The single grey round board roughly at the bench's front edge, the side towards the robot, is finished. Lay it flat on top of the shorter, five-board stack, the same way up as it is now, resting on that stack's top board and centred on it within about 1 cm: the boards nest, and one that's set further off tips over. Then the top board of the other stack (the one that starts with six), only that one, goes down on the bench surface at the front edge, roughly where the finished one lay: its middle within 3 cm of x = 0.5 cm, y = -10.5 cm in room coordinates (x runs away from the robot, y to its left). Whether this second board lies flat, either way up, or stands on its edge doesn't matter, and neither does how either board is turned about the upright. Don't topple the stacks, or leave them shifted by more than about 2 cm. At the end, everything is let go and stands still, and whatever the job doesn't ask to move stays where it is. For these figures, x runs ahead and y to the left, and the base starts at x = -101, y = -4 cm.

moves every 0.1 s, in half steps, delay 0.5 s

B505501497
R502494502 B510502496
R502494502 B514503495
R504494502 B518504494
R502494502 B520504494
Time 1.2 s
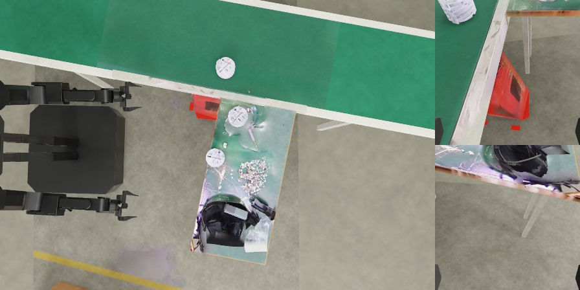C589 R397952182584553488495485401099e279929180 L400953319584553506498514401099e283929328

R502494502 B520504494
R502494502 B520504494
R502496500 B520505494
B520505494
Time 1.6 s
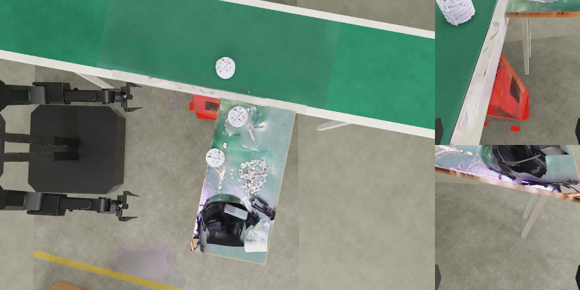C589 R398952181584553488495485401099e281929180 L403953318584553505497514401099e286929328

B520505494
B520505494
B520504494
B520504493
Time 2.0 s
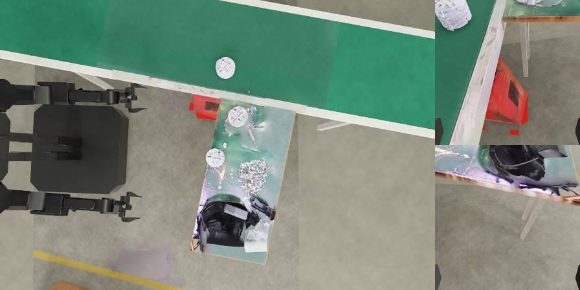C589 R402952180584553487494485401099e285929180 L409953317584553504496514401099e291929329

B520504493
B520504493
B520505494
B520505494
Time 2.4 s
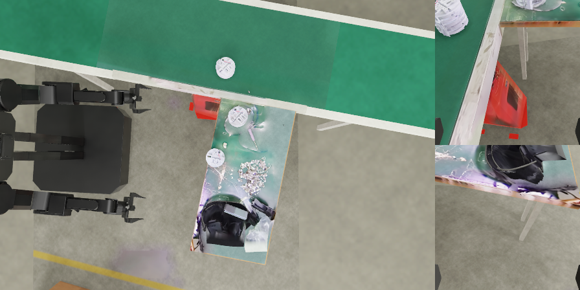C589 R406952179584553486492485401099e289929181 L414953316584553503495514401099e297929329

B520505494
B520505494
B520504494
B520504494
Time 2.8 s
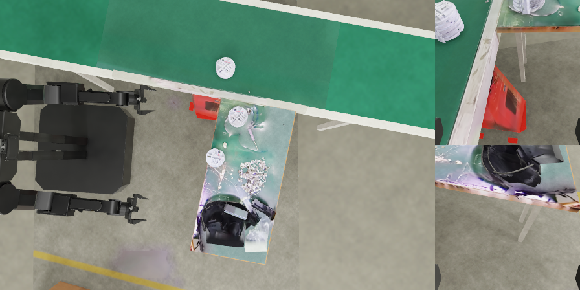C589 R410952177583553485491485401099e292929181 L420953314585553502494514401099e303929329

B520504494
B520504494
B520505493
B520505493
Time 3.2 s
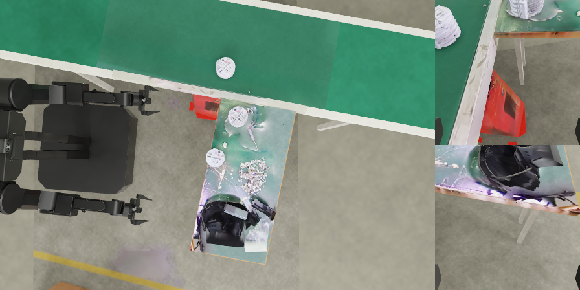C589 R414952176583553484490485402099e296929181 L425953313585553501493514401099e309929329

B520505494
B520505494
B520504494
B520504494
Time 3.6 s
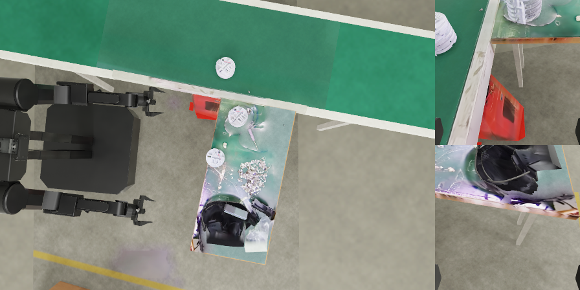C589 R418952175583553483489485402099e300929181 L431953312585553500491514401099e314929329

B520504494
B520505494
B520505494
B520505494
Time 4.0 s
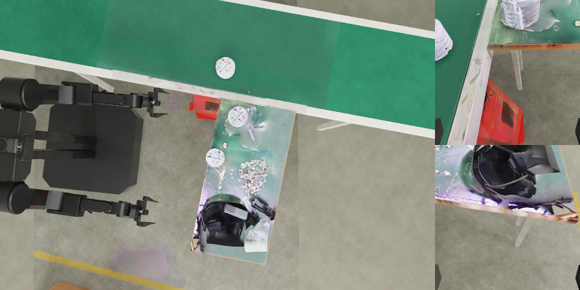C589 R422952173583553482488485402099e304929181 L436953310585553499490514401099e320929329

B520505493
B520504493
B520504494
B520504494
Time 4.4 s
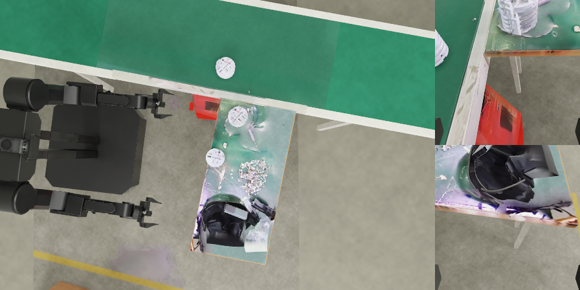C589 R426952172582553481486485402099e308929181 L442953309585553498489514402099e326929329

B520505494
B520505494
B519505494
B519505494
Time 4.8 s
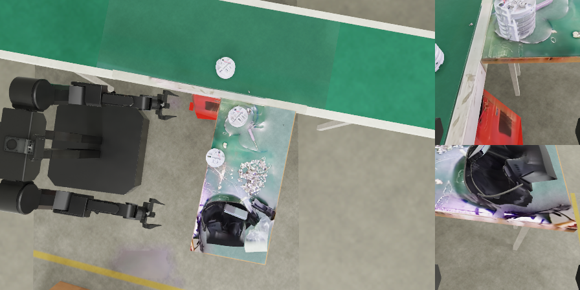C589 R430952170582553480485485402099e312929181 L448953307585553497488514402099e332929329

B519504494
B520504493
B520504493
B520505494
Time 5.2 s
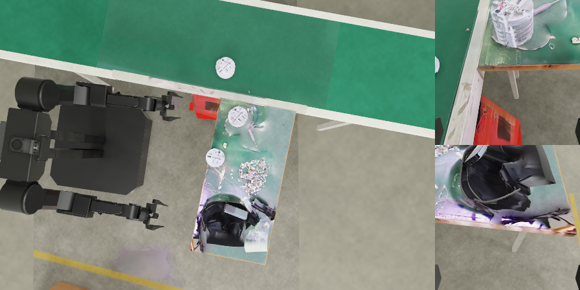C589 R433952169582553479484485402099e316929181 L453953305584553496487514402099e337929328

B520505494
B520505494
B520505494
B520504494
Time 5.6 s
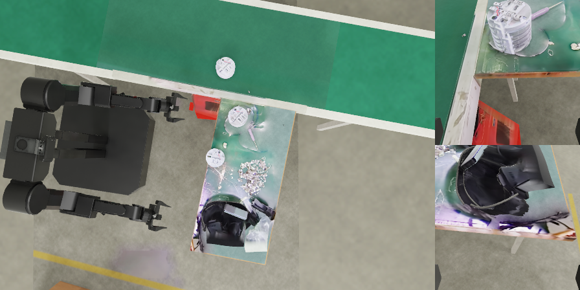C589 R437952168582553478483485403099e319929181 L458953304584553495486514402099e342929328

B520504494
B520504494
B520505494
B520505494
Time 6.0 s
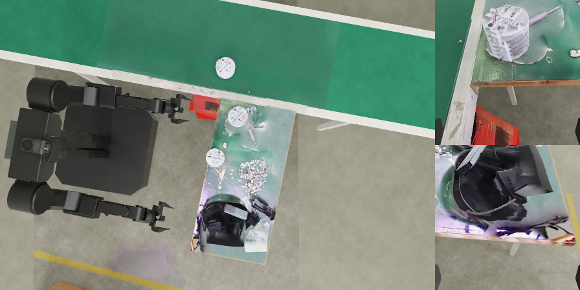C589 R441952166581553477481485403099e324929181 L464953302584553494484514402099e349929327

B520505493
B520505493
B520505494
B520505494
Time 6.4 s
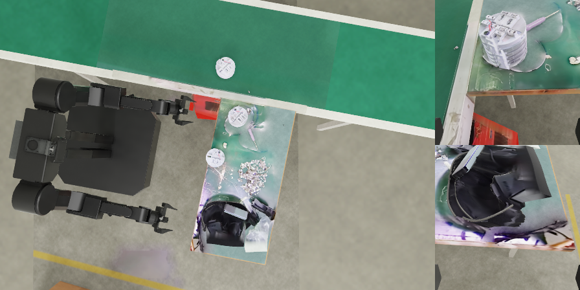C589 R445952164581553476480485403099e328929181 L469953300584553493483514402099e355929327

B520504494
B520504494
B519504493
B519504493
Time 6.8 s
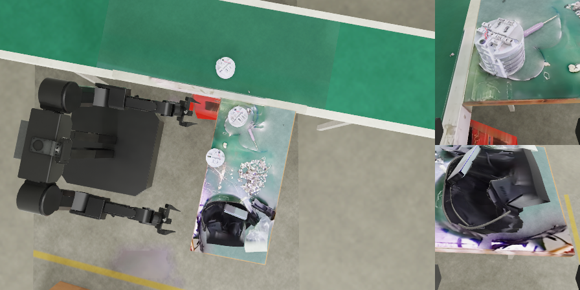C589 R448952162581553474479485403099e332929180 L475953297584553492482514403099e360929326

B519504494
B520505494
B520505494
B520505494
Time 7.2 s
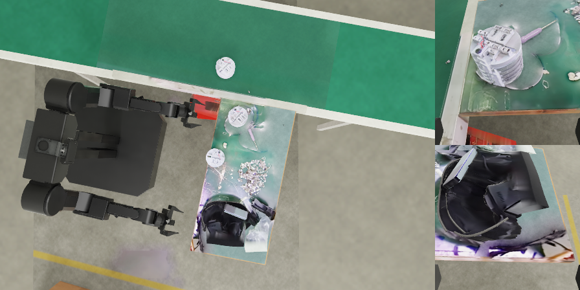C589 R452952161581553474478485404099e336929180 L480953296584553491481514403099e366929326

B520505494
B520504494
B520504494
B520504493
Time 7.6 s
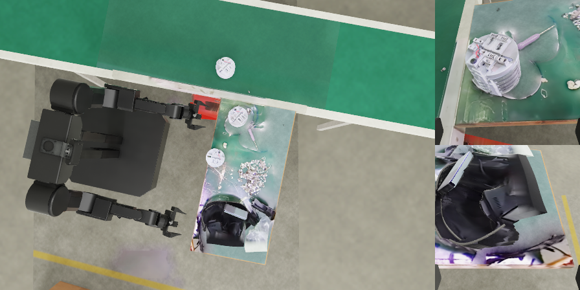C589 R456952159580553473477485404099e340929180 L485953293584553490479514403099e372929325

B520504494
B520504493
B520504493
B520504494
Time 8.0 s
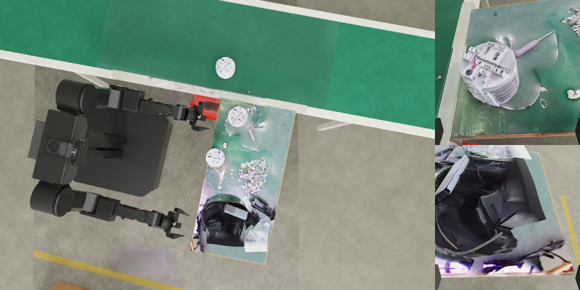C589 R459952157580553472476485404099e344929179 L491953291584553489478514403099e377929324

B520504494
B520504494
B520504494
B520503494
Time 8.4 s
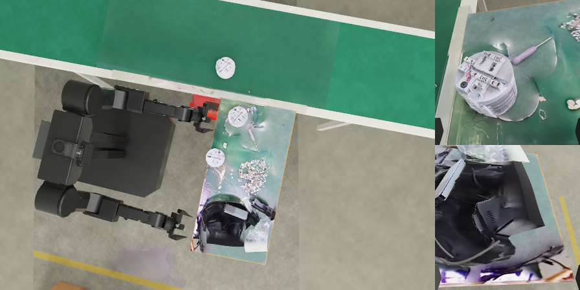C589 R463952155579553471474485404099e347929179 L496953289584553488477514404099e383929323

B520503494
B520503494
B520503494
B520503493
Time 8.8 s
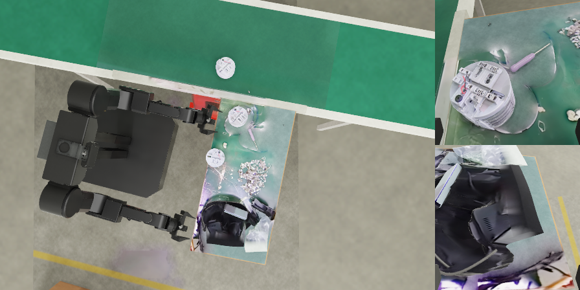C589 R467952154579553470473485405099e351929179 L501953287584553487476514404099e389929323

B520503493
B520503493
B520503494
B520503494
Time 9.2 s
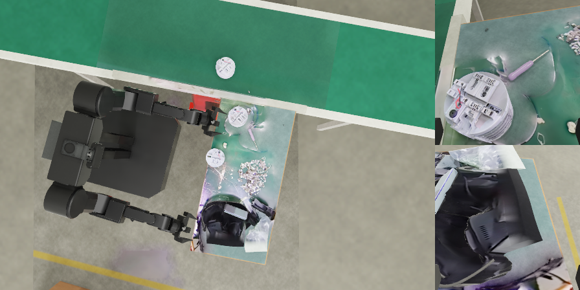C589 R470952152579553469472485405099e355929178 L506953285583553486475514404099e394929322

B520503494
B520503494
B520503494
B520503494
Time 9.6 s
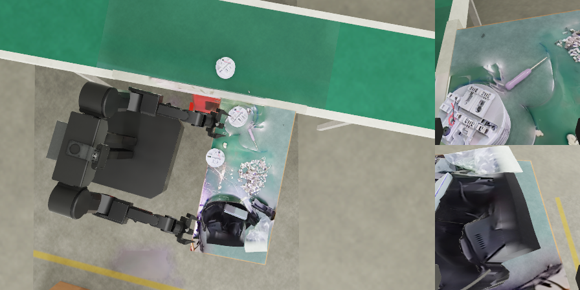C589 R473952150578553468471485405099e359929178 L511953282583553485474514405099e399929321

B520503494
B520503494
B520503494
B520503494
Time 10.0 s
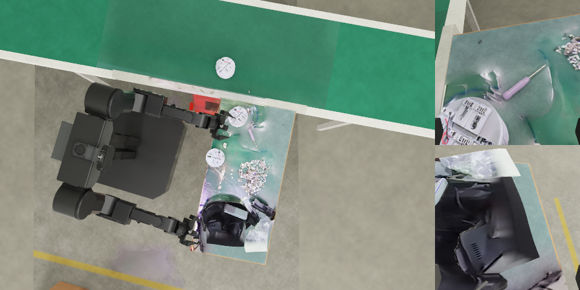C589 R477952148578553467470485406099e363929177 L517953280583553484472514405099e406929319

B521503493
B521503493
B516502495
B511501497
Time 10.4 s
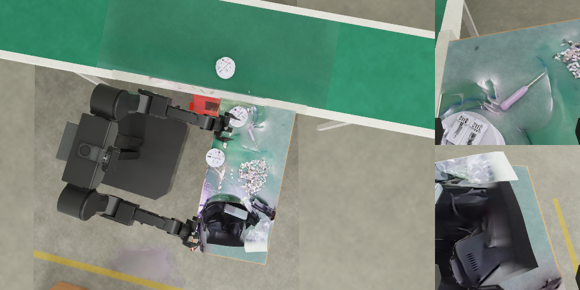C589 R481952146578553466469485406099e367929176 L522953277583553483471514405099e411929318

B506500499
hold
hold
hold
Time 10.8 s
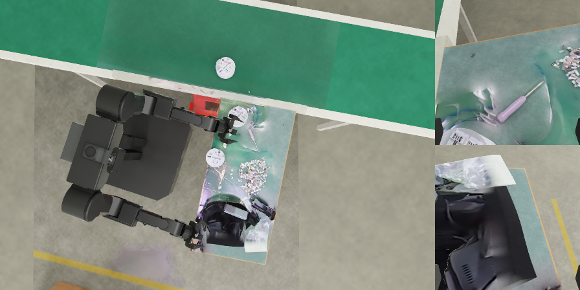C589 R484952143577553465467485407099e370929176 L527953274583553482470514406099e416929317

hold
L487506487505502515494
L475516475507504529494
L468510454507506529500
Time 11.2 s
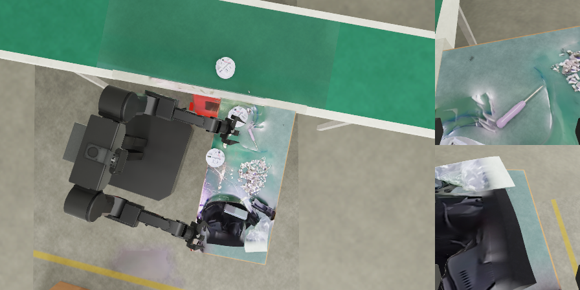C589 R485952143577553465467485407099e372929175 L528953274583553481470514406099e418929316

L465504438507506527500
L459506427505506528500
L457512428506506530500
L460512435505506528500
L460514435506506530500
L456522437508506531500
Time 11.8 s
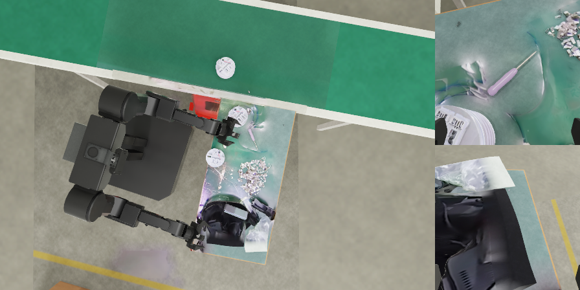C589 R485952143577553465467485407099e372929175 L520960270566574486465514407093e419930314

L458526436508506531500
L457534438507506535500
L457536440507504535500
L460538444509504533500
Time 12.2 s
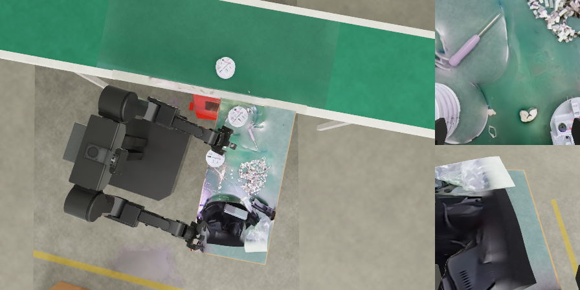C589 R485952143577553465467485407099e372929175 L510964260546588489459510409093e421930307

L464538449507506529500e532492469
L475530462505504522500e530490482
L486528477505504515500
L492528488504502513500
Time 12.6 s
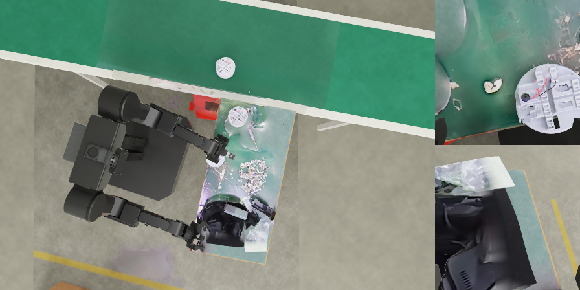C589 R485952143577553465467485407099e372929175 L501970250524597494455505411093e424930299

L491528484504502513500
L491520480502502512500
L493512479501504508500e524492496
L496510482e523492505
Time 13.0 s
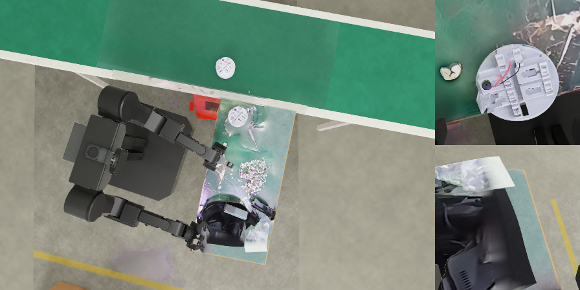C589 R485952143577553465467485407099e372929175 L495977244508600498452502412093e428929294

L503512497
L508518512
L507518515
L507514508
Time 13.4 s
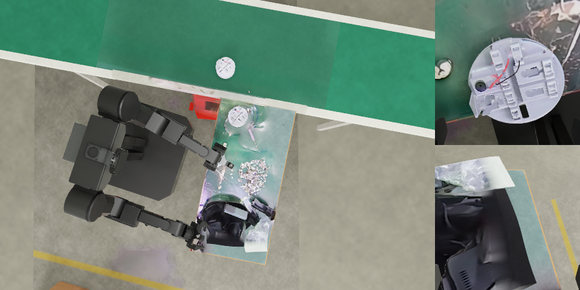C589 R485952143577553465467485407099e372929175 L493981241500600499452499412093e431928292

L508506506
L508500506e516494511
L508498506e516494511
L512498511
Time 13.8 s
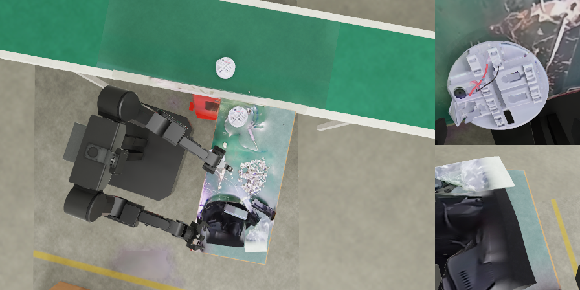C589 R485952143577553465467485407099e372929175 L492984240500600499451499413093e432928292

L511498509
L510498505
L506498506
L504500505
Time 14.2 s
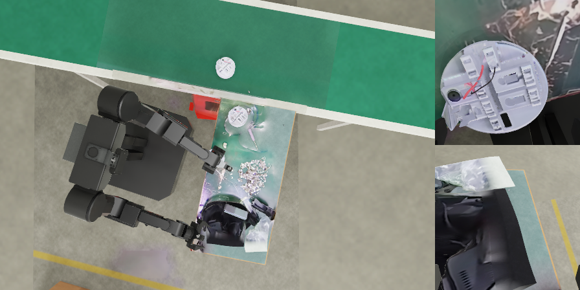C589 R485952143577553465467485407099e372929175 L492985239499600498451498413093e433928292

hold
hold
hold
hold
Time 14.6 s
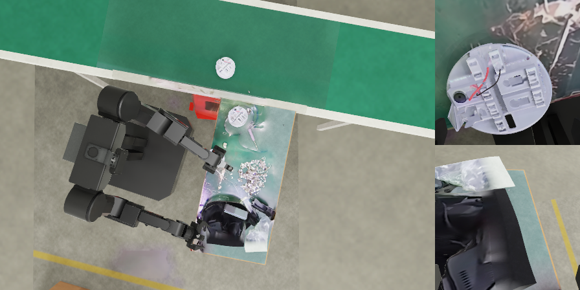C589 R485952143577553465467485407099e372929175 L493985240500600499451500413093e434927293

L501504502
L501512502
L499514504
L499514504
L501514504
L499512504e514494510
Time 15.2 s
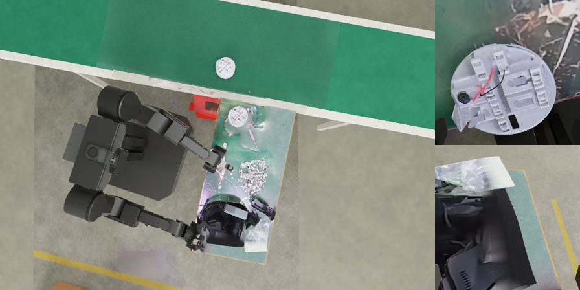C589 R485952143577553465467485407099e372929175 L493985240501600500451500413093e434927293

L499514504e516494511
L502514508
L499514503
L497514497
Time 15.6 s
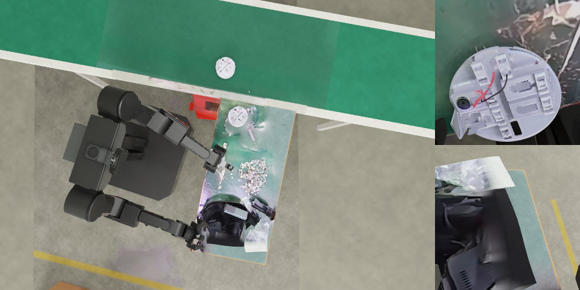C589 R485952143577553465467485407099e372929175 L494988241501600500451500413093e435927294

L497514497
L498510494
L496508493
L495508491
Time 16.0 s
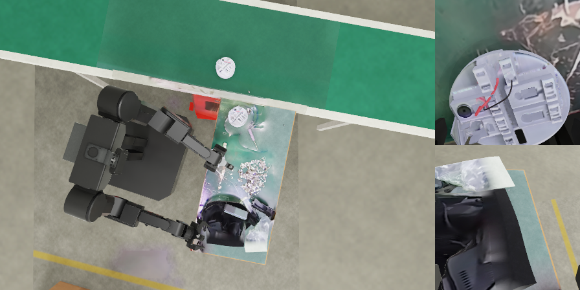C589 R485952143577553465467485407099e372929175 L494990242501600500451500413093e437926295

L495508491e511494501
L494510489e513494502
L502510499
L501510504
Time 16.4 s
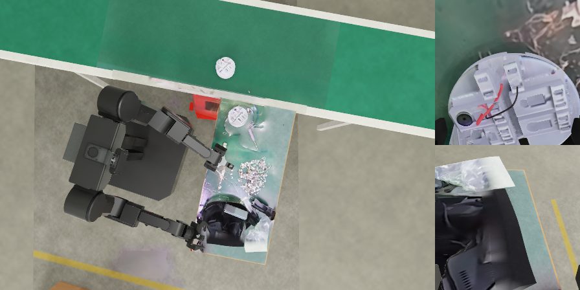C589 R485952143577553465467485407099e372929175 L494993243501600501451501413093e438926295

L499510503
L500500500
hold
hold
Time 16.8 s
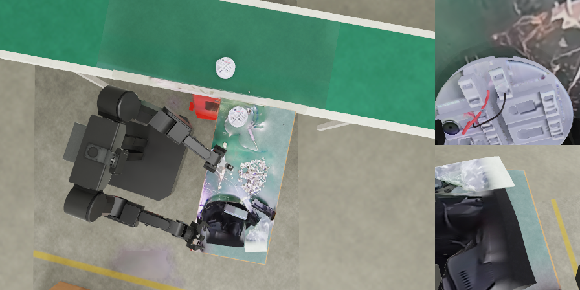C589 R485952143577553465467485407099e372929175 L494994241501600499451500413093e439925295

hold
L500500500500500500467
L500500500500500500467
L497500499500500500480
L497500497500500500486
L497500497500500500486
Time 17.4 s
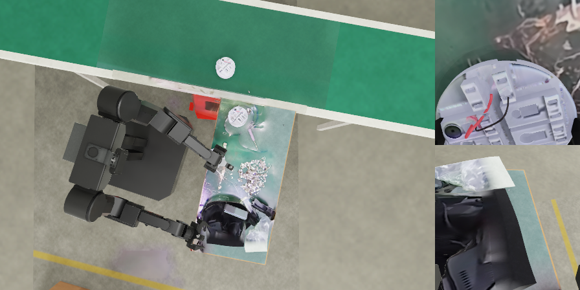C589 R485952143577553465467485407099e372929175 L494994241500600500451500413093e440925295

L497500497498502501486
L497482497
L497464499
L503434497499494496490
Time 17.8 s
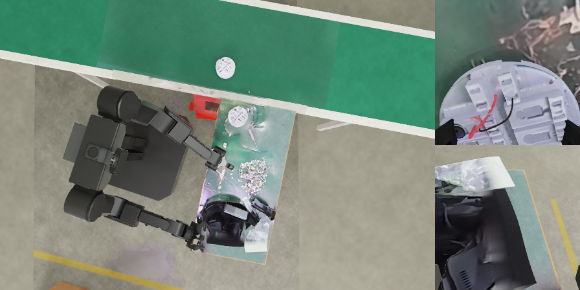C589 R485952143577553465467485407099e372929175 L494994241501600500451500413075e440925295

L503414501498490494490
L502400512496484495490
L504390526496478495490
L515400558496476493490e621418637
L538410603511492484490e623398645
L536430591504490488490
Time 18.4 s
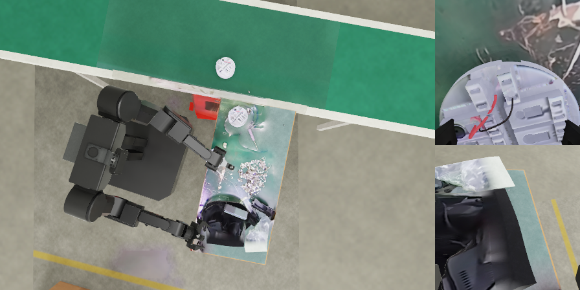C589 R485952143577553465467485407099e372929175 L494984241498600501454500411075e442924299

L512458561497492492490
L493478551496488499490
L490488539496492501490e509472546
L500494559500490500490e512462555
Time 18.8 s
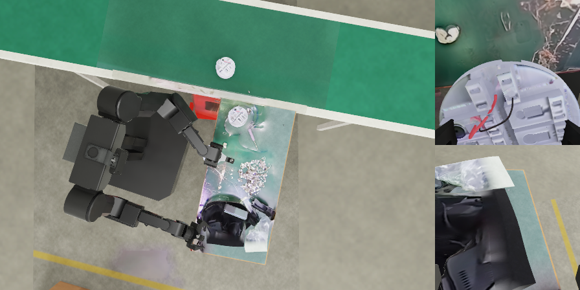C589 R485952143577553465467485407099e372929175 L495968254497600501472500404075e451917313

L507490565503492497490
L514484567499486496490
L507490546497490499490
L495500550498490501490e500468544
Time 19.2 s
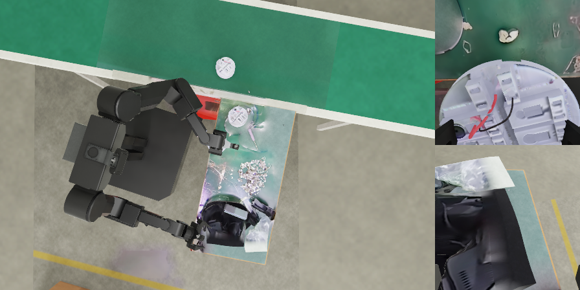C589 R485952143577553465467485407099e372929175 L497963264499600498481498402075e456909327

L493502557498488501490e500462551
L507494586506488498490
L510488549499490498490
L502494544497490499490
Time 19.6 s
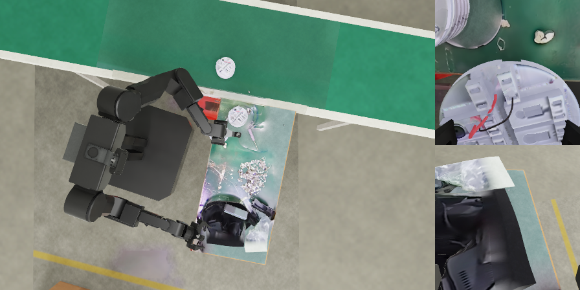C589 R485952143577553465467485407099e372929175 L500961277501600501488501401075e456903336

L493504557499490503490e488472540
L500502582501486502490e485462551
L507494565506490498490
L500498551500488500490
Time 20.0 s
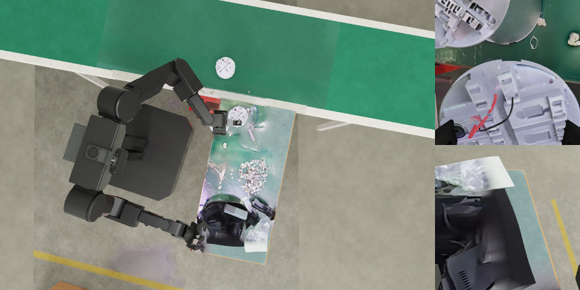C589 R485952143577553465467485407099e372929175 L501962287501600501496501400075e456898344

L496506558499488503490
L497506581501484504490
L503502566503486501490
L502502563503486501490
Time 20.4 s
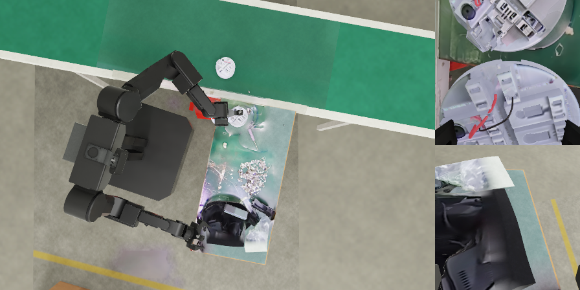C589 R485952143577553465467485407099e372929175 L503961300502600500505500400075e453893351

L498506564499486503490e484476528
L502506588503482501490e480470536
L504500575506488500490
L502502563503488501490
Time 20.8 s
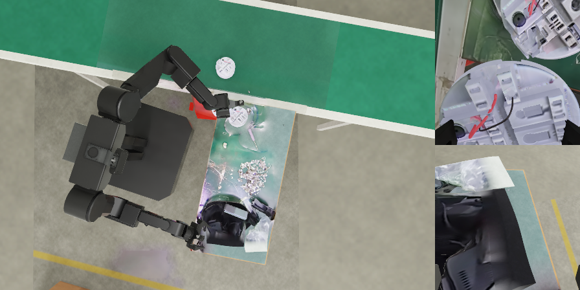C589 R485952143577553465467485407099e372929175 L504961310501600500513499401075e450890357

L499506561499486503490
L502504590503482503490
L500502571505486503490
L500502565503486501490
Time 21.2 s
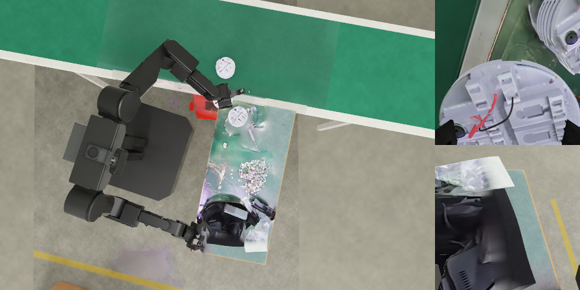C589 R485952143577553465467485407099e372929175 L505961320501600499521499402075e448887361

L498506566500486500490
L500506590503480501490
L498502570503486503490
L500506565503494501490
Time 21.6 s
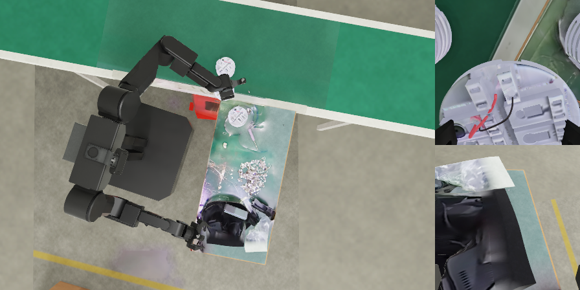C589 R485952143577553465467485407099e372929175 L507961333501600499530499405075e445884365

L501512567
L498512589503494503490
L497506573505492503490
L495516556503494503490
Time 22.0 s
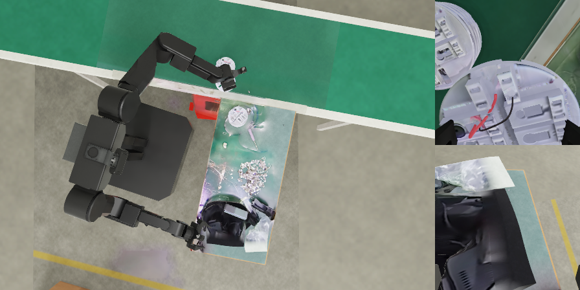C589 R485952143577553465467485407099e372929175 L508962344501600499538499408075e443882367

L497524541
L497526543e498516492
L498522532e498516492
L501520515
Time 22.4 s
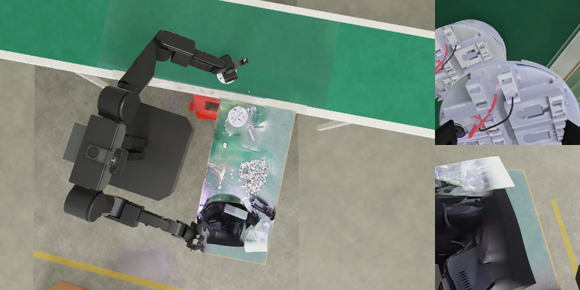C589 R485952143577553465467485407099e372929175 L509963354501600499537498407075e442880368

L496526499
L499524492
L502524487
L504520486
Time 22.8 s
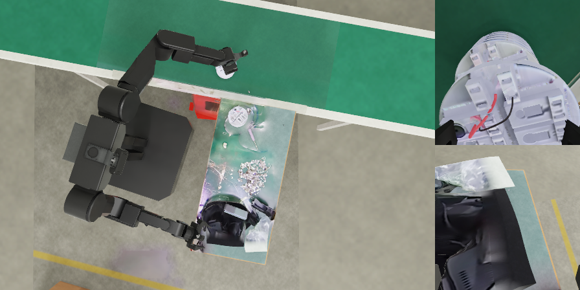C589 R485952143577553465467485407099e372929175 L510966365501600501538500408075e442880369

L502522487
L500522487
L500518487
L501510489
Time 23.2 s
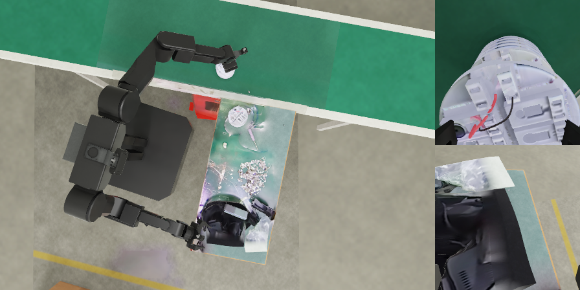C589 R485952143577553465467485407099e372929175 L509969366500600500539500408075e442882367

L503506489
L502506487
L502506487
L502506487
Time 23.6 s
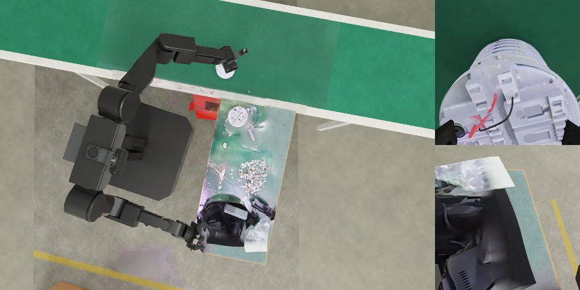C589 R485952143577553465467485407099e372929175 L509972366500600500540500408075e443883366

L501504489
L500502494
hold
hold
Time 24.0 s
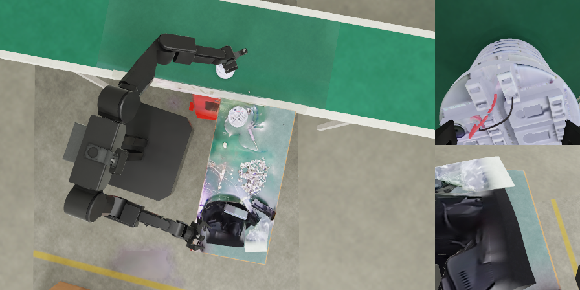C589 R485952143577553465467485407099e372929175 L509972366500600500540500408075e443883366

L496506499
L492512501
L489514504
L487512506
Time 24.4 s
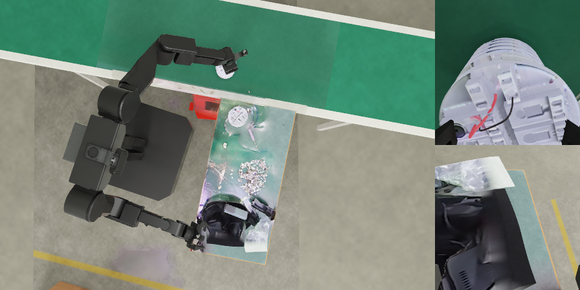C589 R485952143577553465467485407099e372929175 L510973365500600499539499408075e443884366

L487514506
L489518506
L489520504
L489516506
L491508505
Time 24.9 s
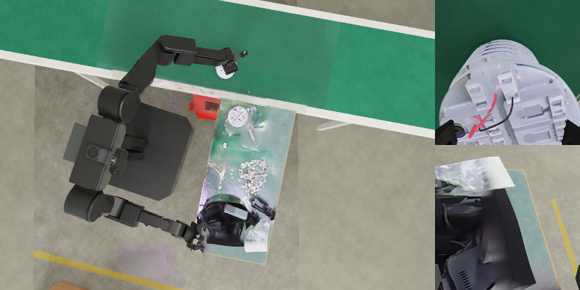C589 R485952143577553465467485407099e372929175 L510974364501600499539499408075e443885365

L494504506
L495504504
L495504504
L495504504
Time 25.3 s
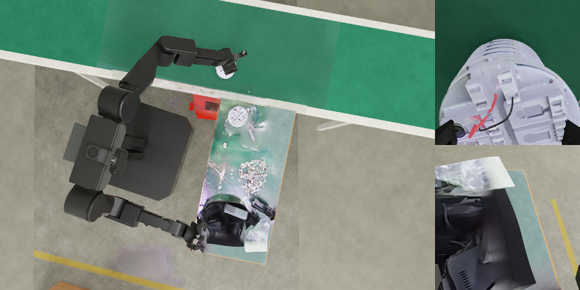C589 R485952143577553465467485407099e372929175 L509976364501600499539499408075e443886364

L495502504
L497502503
hold
hold
hold
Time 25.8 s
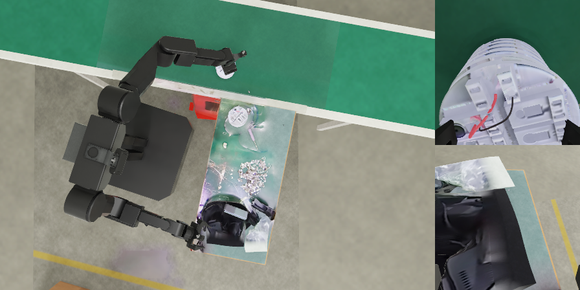C589 R485952143577553465467485407099e372929175 L509977365501600499539499408075e443886364

hold
L498504501
L496508501
L496510501
L498510501
L498506501
L496506499
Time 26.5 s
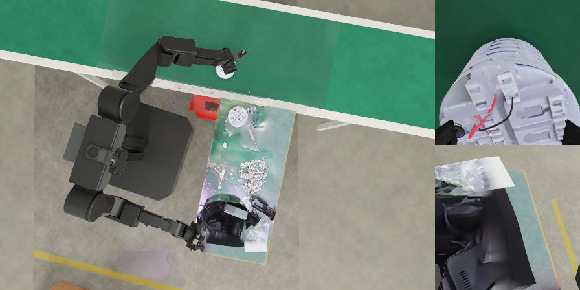C589 R485952143577553465467485407099e372929175 L509977365501600499539499408075e444886364

L496506499
L497506499
L497504499
L496506499
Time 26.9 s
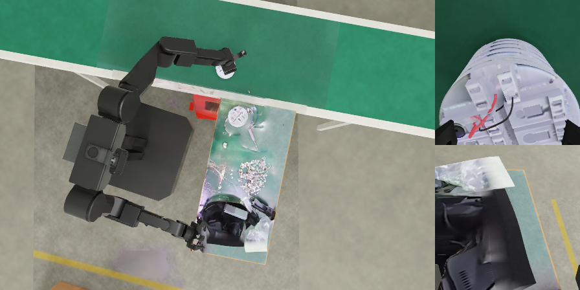C589 R485952143577553465467485407099e372929175 L508978365501600499539499408075e444886364

L497506499
L497504499
L496506499
L496506499500500500520
L497504499500500500520
L497504499500498500516
L496504499
L496504499
L496504499
L496504499
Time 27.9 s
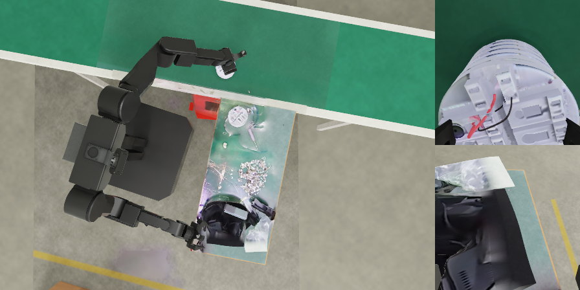C589 R485952143577553465467485407099e372929175 L509978365502600499538499408090e444887364

L496484499
L496464499
L498436501500510500500
L508414504499518496500
L525394487502518493500
L528394457502518493500
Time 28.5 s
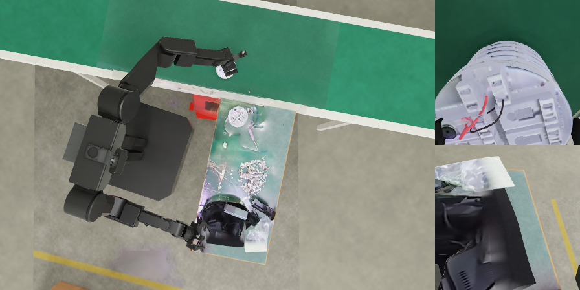C589 R485952143577553465467485407099e372929175 L508978366501600500540500408092e443886365

L531426420498522494500
L533448420500520494500
L533460422500516494500
L535466415498516492500
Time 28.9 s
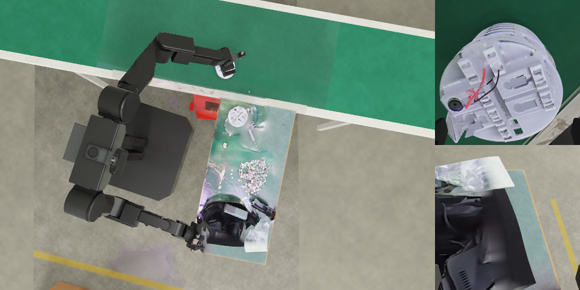C589 R485952143577553465467485407099e372929175 L506968364498600500535501406092e442882368

L531478403494518496500
L528482407494518496500
L530480412496516495500
L529480415498514494500
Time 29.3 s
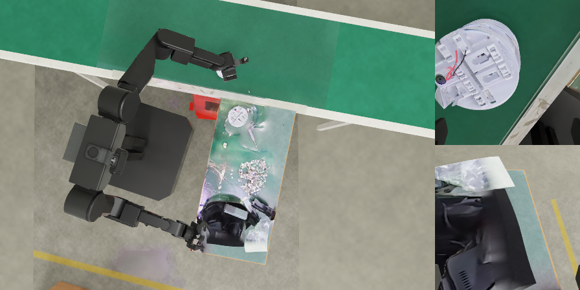C589 R485952143577553465467485407099e372929175 L509959353498600502526502403092e443879368

L530482412498514494500
L527484409497516497500
L528484413497516497500
L529484415496514495500e543496465
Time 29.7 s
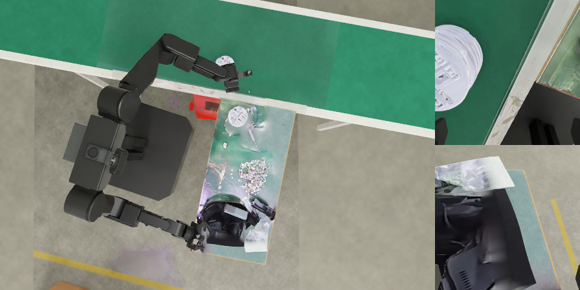C589 R485952143577553465467485407099e372929175 L513959338498600501517501401092e448882364

L528488419496514495500e545494464
L528488424499514496500
L528492424499512496500
L518494452497508499500
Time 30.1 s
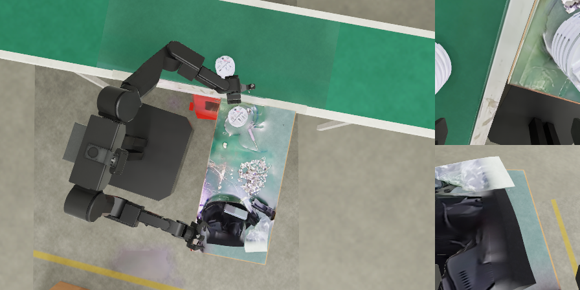C589 R485952143577553465467485407099e372929175 L517959322498600501508501400092e454886357

L517502469499504498500
L520506477501504497500e524492477
L520510464e529492472
L516504465499504498500
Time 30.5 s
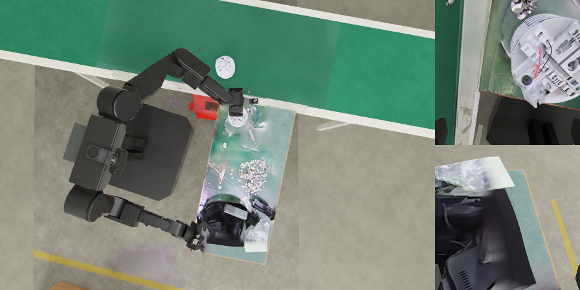C589 R485952143577553465467485407099e372929175 L520959306499600500499500400092e461887350

L513498481
L513502494
L513502500
L511504503
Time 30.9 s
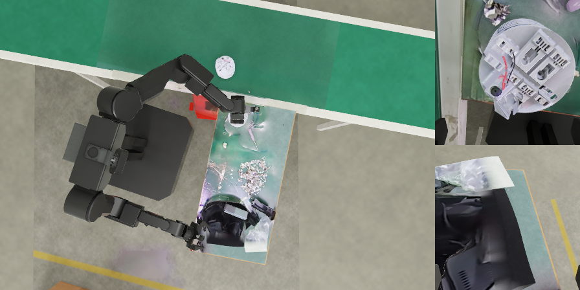C589 R485952143577553465467485407099e372929175 L522963300499600500496500400092e464889344

L508504499
L506506500
L504506499e508492497
L504504501e508490499
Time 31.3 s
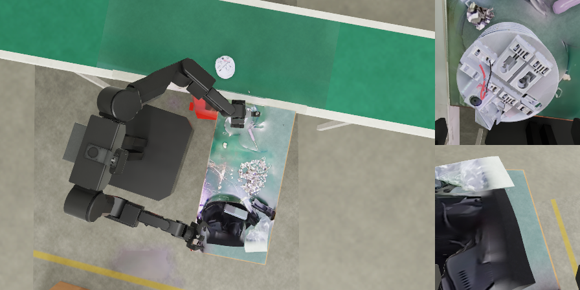C589 R485952143577553465467485407099e372929175 L522965297499600501496501400092e466890340

L508494506
L516484503
L513484502
L513484500
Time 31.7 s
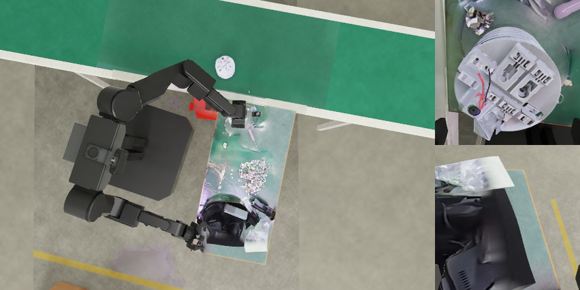C589 R485952143577553465467485407099e372929175 L523968297500600500496500400092e467890339

L513486500
L509488501
L505492503
L501496504
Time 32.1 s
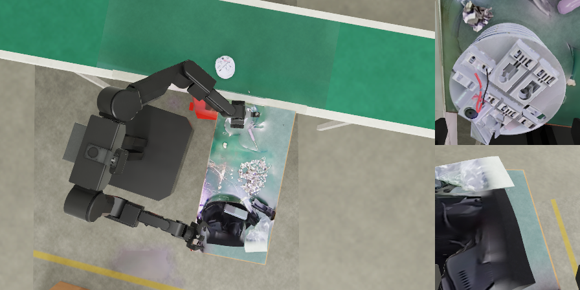C589 R485952143577553465467485407099e372929175 L522969297499600501495501400092e467890339

L503496501
hold
L503496501
hold
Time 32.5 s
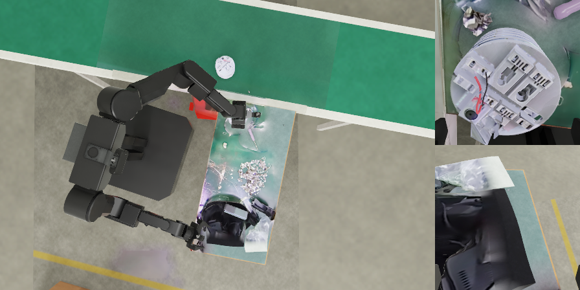C589 R485952143577553465467485407099e372929175 L523968297500600500495500400092e467889339

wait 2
L501504504
L504510505
L503510503
L502514506
L503516503
L501514502
L499516496
L497520491
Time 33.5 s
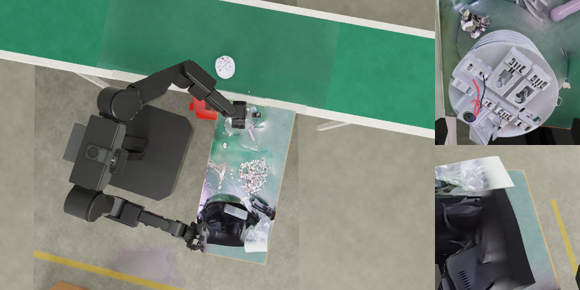C589 R485952143577553465467485407099e372929175 L524969297500600500495500400092e468889339

L496520489
L494520489
L494522489
L492518490
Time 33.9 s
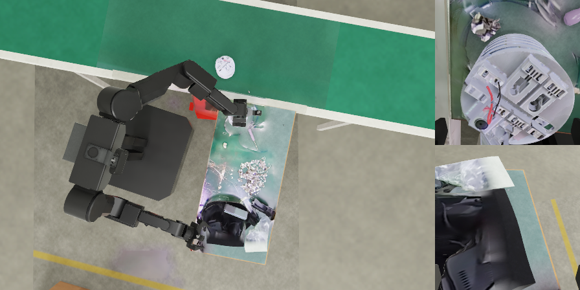C589 R485952143577553465467485407099e372929175 L525970299501600501495501400092e468890338

L491518490
L491518490
L491520490
L490522489
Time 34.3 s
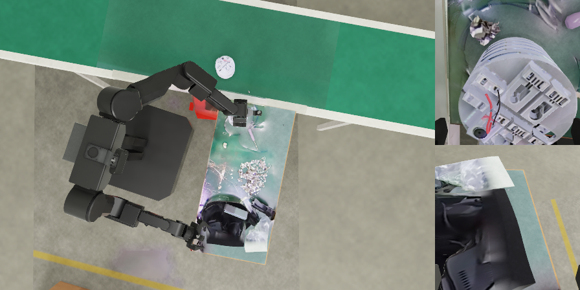C589 R485952143577553465467485407099e372929175 L526972299501600501495501400092e468890337

L488522489
L489522491
L489522491
L489522491
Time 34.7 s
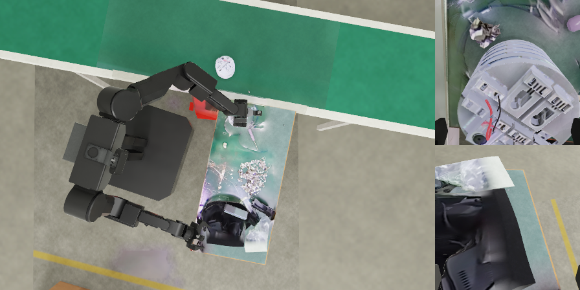C589 R485952143577553465467485407099e372929175 L526973299502600500496501400092e468891337

L487522492
L486522490
L487522492
L488524489
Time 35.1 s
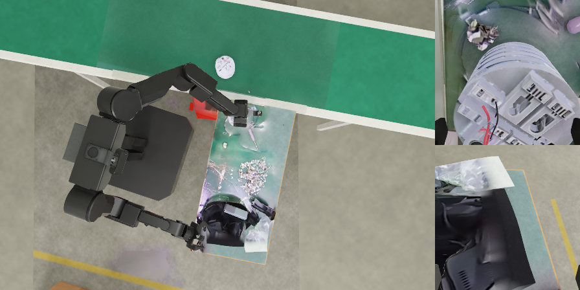C589 R485952143577553465467485407099e372929175 L526975299502600500496500400092e468891336

L486520490
L486516490
L486516490
L486516490
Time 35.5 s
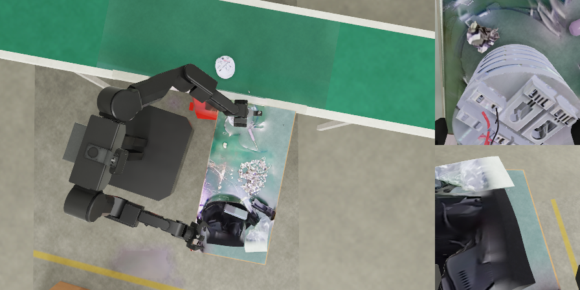C589 R485952143577553465467485407099e372929175 L527976299502600500496500400092e468892335

L486516490
L487516492
L500500500500500500500
L500500500
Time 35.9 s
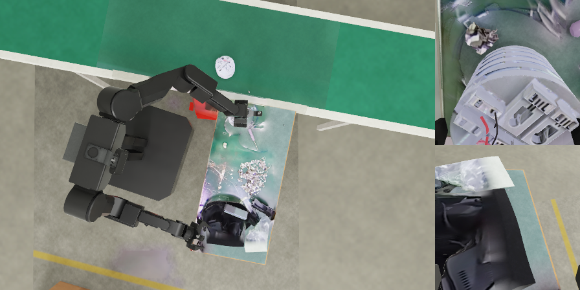C589 R485952143577553465467485407099e372929175 L527977299502600500496500400092e468892334

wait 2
L500500500500500500468
L500500500500500500468
L498502501500500500473
L498502501500500500473
L498502501500500500473
L498494501
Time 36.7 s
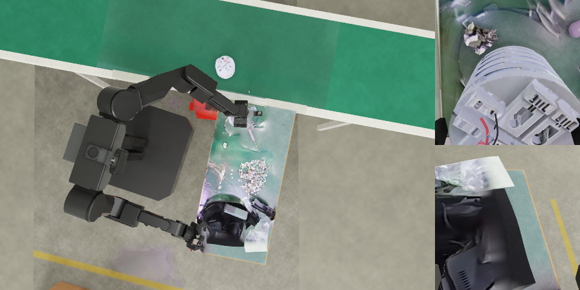C589 R485952143577553465467485407099e372929175 L527977299502600500496500400090e468892334

L498486501
L500470500
L500456500
L501442489499506498490
L497438484501508496490
L493452458500512494490
L485464435498516494490
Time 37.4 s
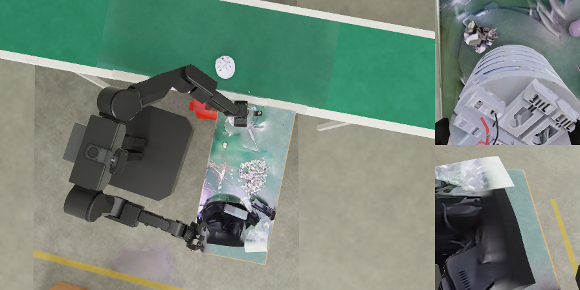C589 R485952143577553465467485407099e372929175 L526976298500600500497500400088e468892335

L481472428499516496490
L478476421497516497490
L478480408497518497490
L479480410497518497490
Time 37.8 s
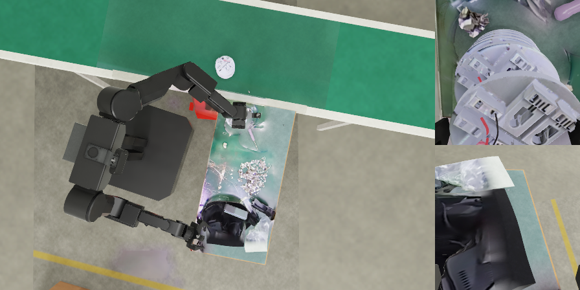C589 R485952143577553465467485407099e372929175 L523969294500600500494500400088e468891336

L478480415497516497490
L477482419497516497490
L477484417497516497490
L476486415497516497490
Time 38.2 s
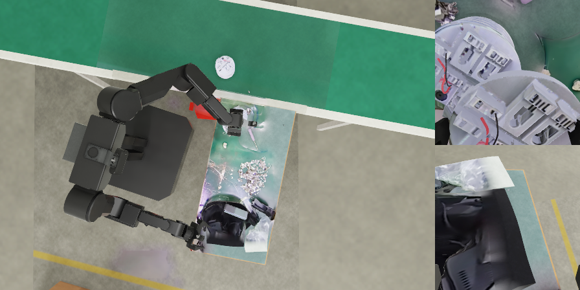C589 R485952143577553465467485407099e372929175 L518968285500600501488501401088e469891334

L476486415497516497490
L477488419497514497490e520494453
L478494421497514497490e521496449
L479500423499516498490
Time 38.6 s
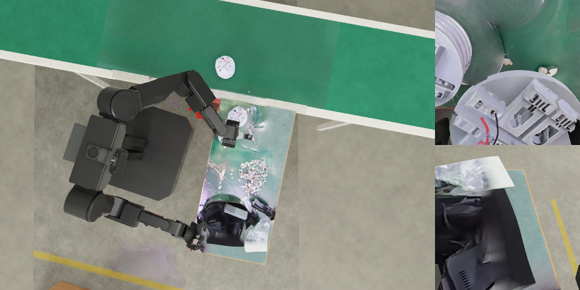C589 R485952143577553465467485407099e372929175 L512967269499600501478501402088e471894326

L477506425499514498490
L481524435499514498490
L490538451499512498490
L490546463502508499490
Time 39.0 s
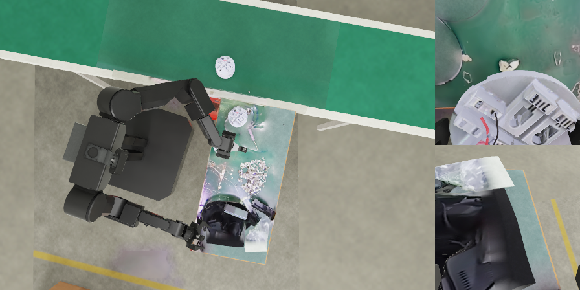C589 R485952143577553465467485407099e372929175 L506968256499600501471500404088e472896317

L491560478504508499490
L489570491504510501490
L488570508505508503490
L494552513505504503490
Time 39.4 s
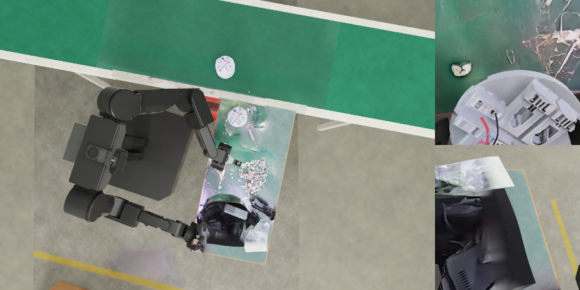C589 R485952143577553465467485407099e372929175 L501972241500600498461498408088e473899307

L497538509503502503490
L497534503503504501490
L492532503
L489530506
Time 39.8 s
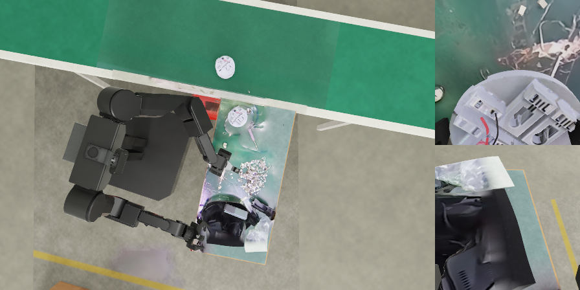C589 R485952143577553465467485407099e372929175 L500983236501600498454499411088e471902300

L489524506501502502490
L491520505
L492518503
L492520501
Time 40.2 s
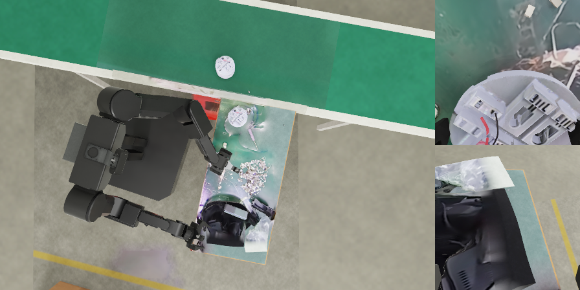C589 R485952143577553465467485407099e372929175 L501989237501600499453500412088e470903297

L489522499
L489516504
L491510505
L492504503
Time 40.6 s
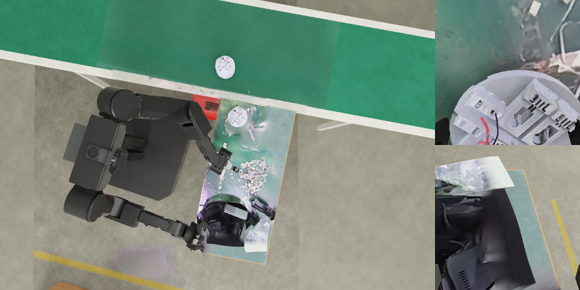C589 R485952143577553465467485407099e372929175 L501992238502600499452500412088e469904296

L492504503
L492504503
L492504503
L492504503
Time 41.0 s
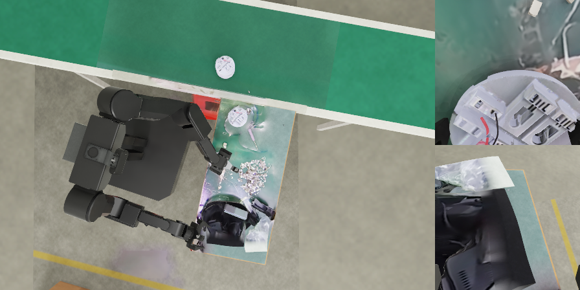C589 R485952143577553465467485407099e372929175 L501994237501600499452500412088e469905294

L494504502
L494504502
L494504502
L494504502
L494504502
L496502501
L494502502501502502514
L496502501501502502513
L497504503501502502512
L496502501
L496502501
L496502501
L496502501
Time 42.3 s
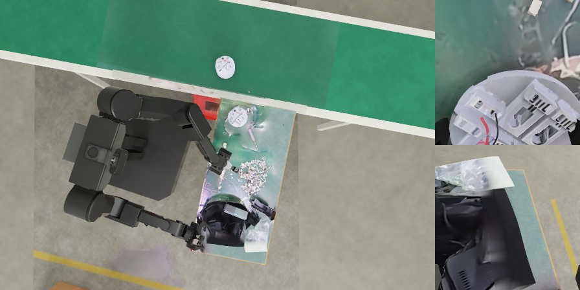C589 R485952143577553465467485407099e372929175 L501994238501600499452500412096e469905294

L496482501
L496462501
L501444496491502486500
L521430499483500468500
L506414511480502464500
L482404510479504467500
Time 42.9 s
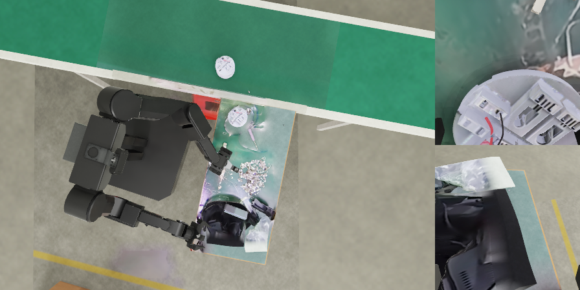C589 R485952143577553465467485407099e372929175 L500994238500600500453500412098e469905296

L466410511477506470500
L456426514478504471500
L454444521482502477500e456516571
L452450526484502478500e452514566
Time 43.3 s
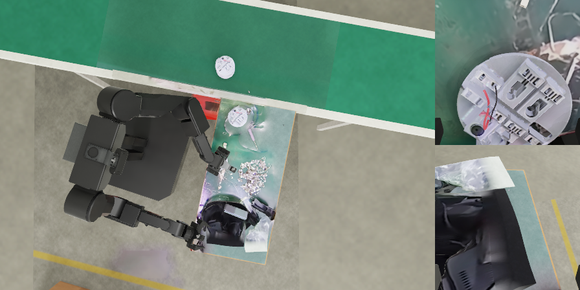C589 R485952143577553465467485407099e372929175 L498986239513599495453502412099e467905304

L455450530484500476500
L457450531486502475500
L459456530486502477500
L464462526487502481500
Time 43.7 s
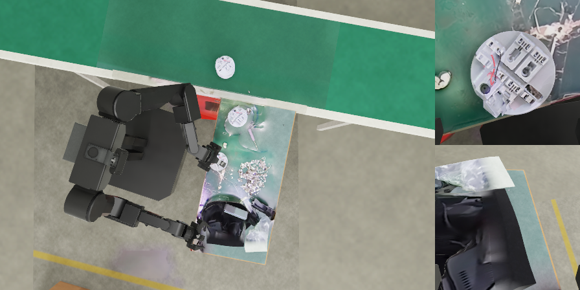C589 R485952143577553465467485407099e372929175 L488975243531594484451501413099e461908319

L470466525490500482500
L483466520492500484500
L492472513494502489500
L500474513493500485500
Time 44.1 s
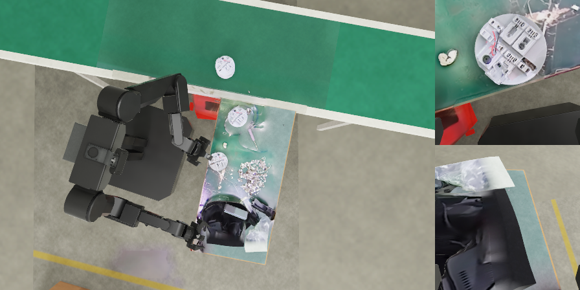C589 R485952143577553465467485407099e372929175 L478969248545586475452500413099e451911329

L502474514492500484500e476498525
L497480516494500487500
L506476517494498487500
L515472514495498485500
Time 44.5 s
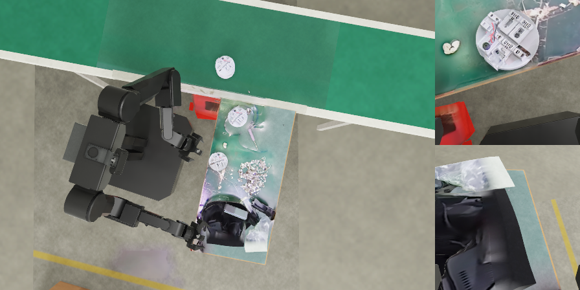C589 R485952143577553465467485407099e372929175 L471967251550581471451499413099e444913335

L513472515493498485500
L509476514494498487500
L513478515497498491500
L520478508499498492500
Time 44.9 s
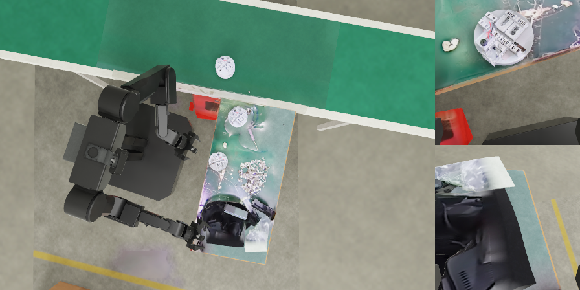C589 R485952143577553465467485407099e372929175 L467966252555577467451499413099e440914338

L525478506499498492500
L523478505498498494500
L522480503498498494500
L522478503498500494500
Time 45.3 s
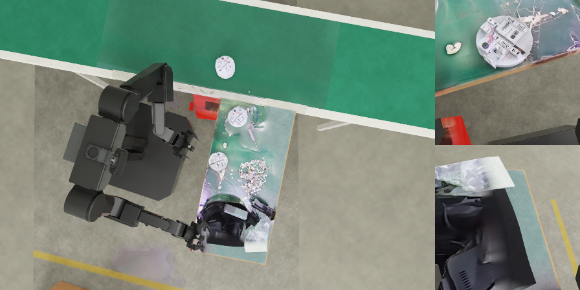C589 R485952143577553465467485407099e372929175 L465965254559573465451498413099e437914340

L522482503498500494500
L518488505
L512490498
L508492498
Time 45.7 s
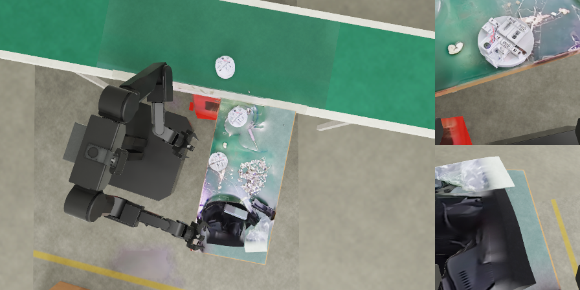C589 R485952143577553465467485407099e372929175 L466964254560573465451499413099e437914340

L505494496
L504498499
hold
hold
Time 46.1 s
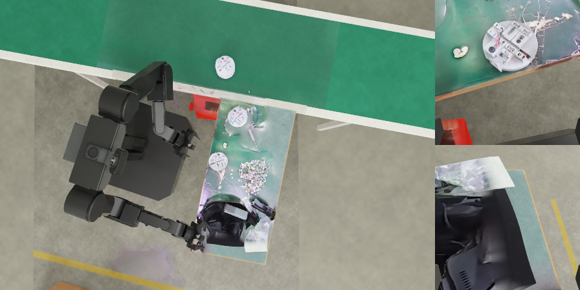C589 R485952143577553465467485407099e372929175 L467963255561572466452499413099e437913341

hold
hold
hold
hold
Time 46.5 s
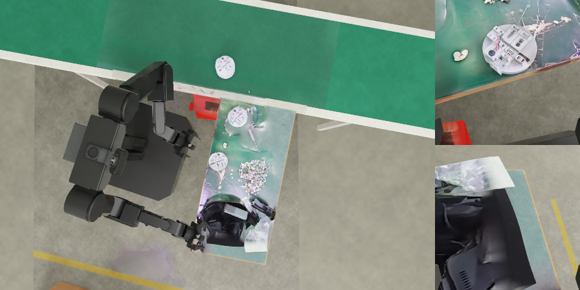C589 R485952143577553465467485407099e372929175 L468962254561571465451499413099e437913341

hold
hold
hold
hold
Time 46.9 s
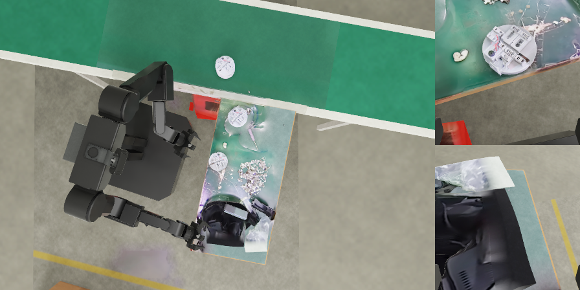C589 R485952143577553465467485407099e372929175 L468962254561571465451499413099e437913341

hold
hold
hold
hold
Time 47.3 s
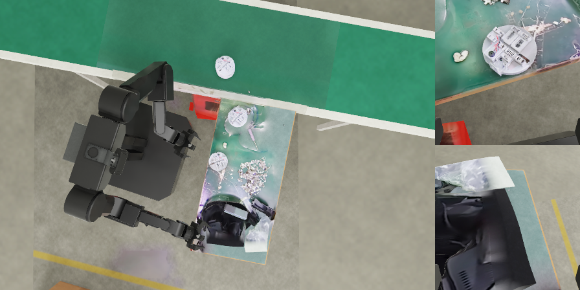C589 R485952143577553465467485407099e372929175 L468962254561571465451499413099e437913341

done
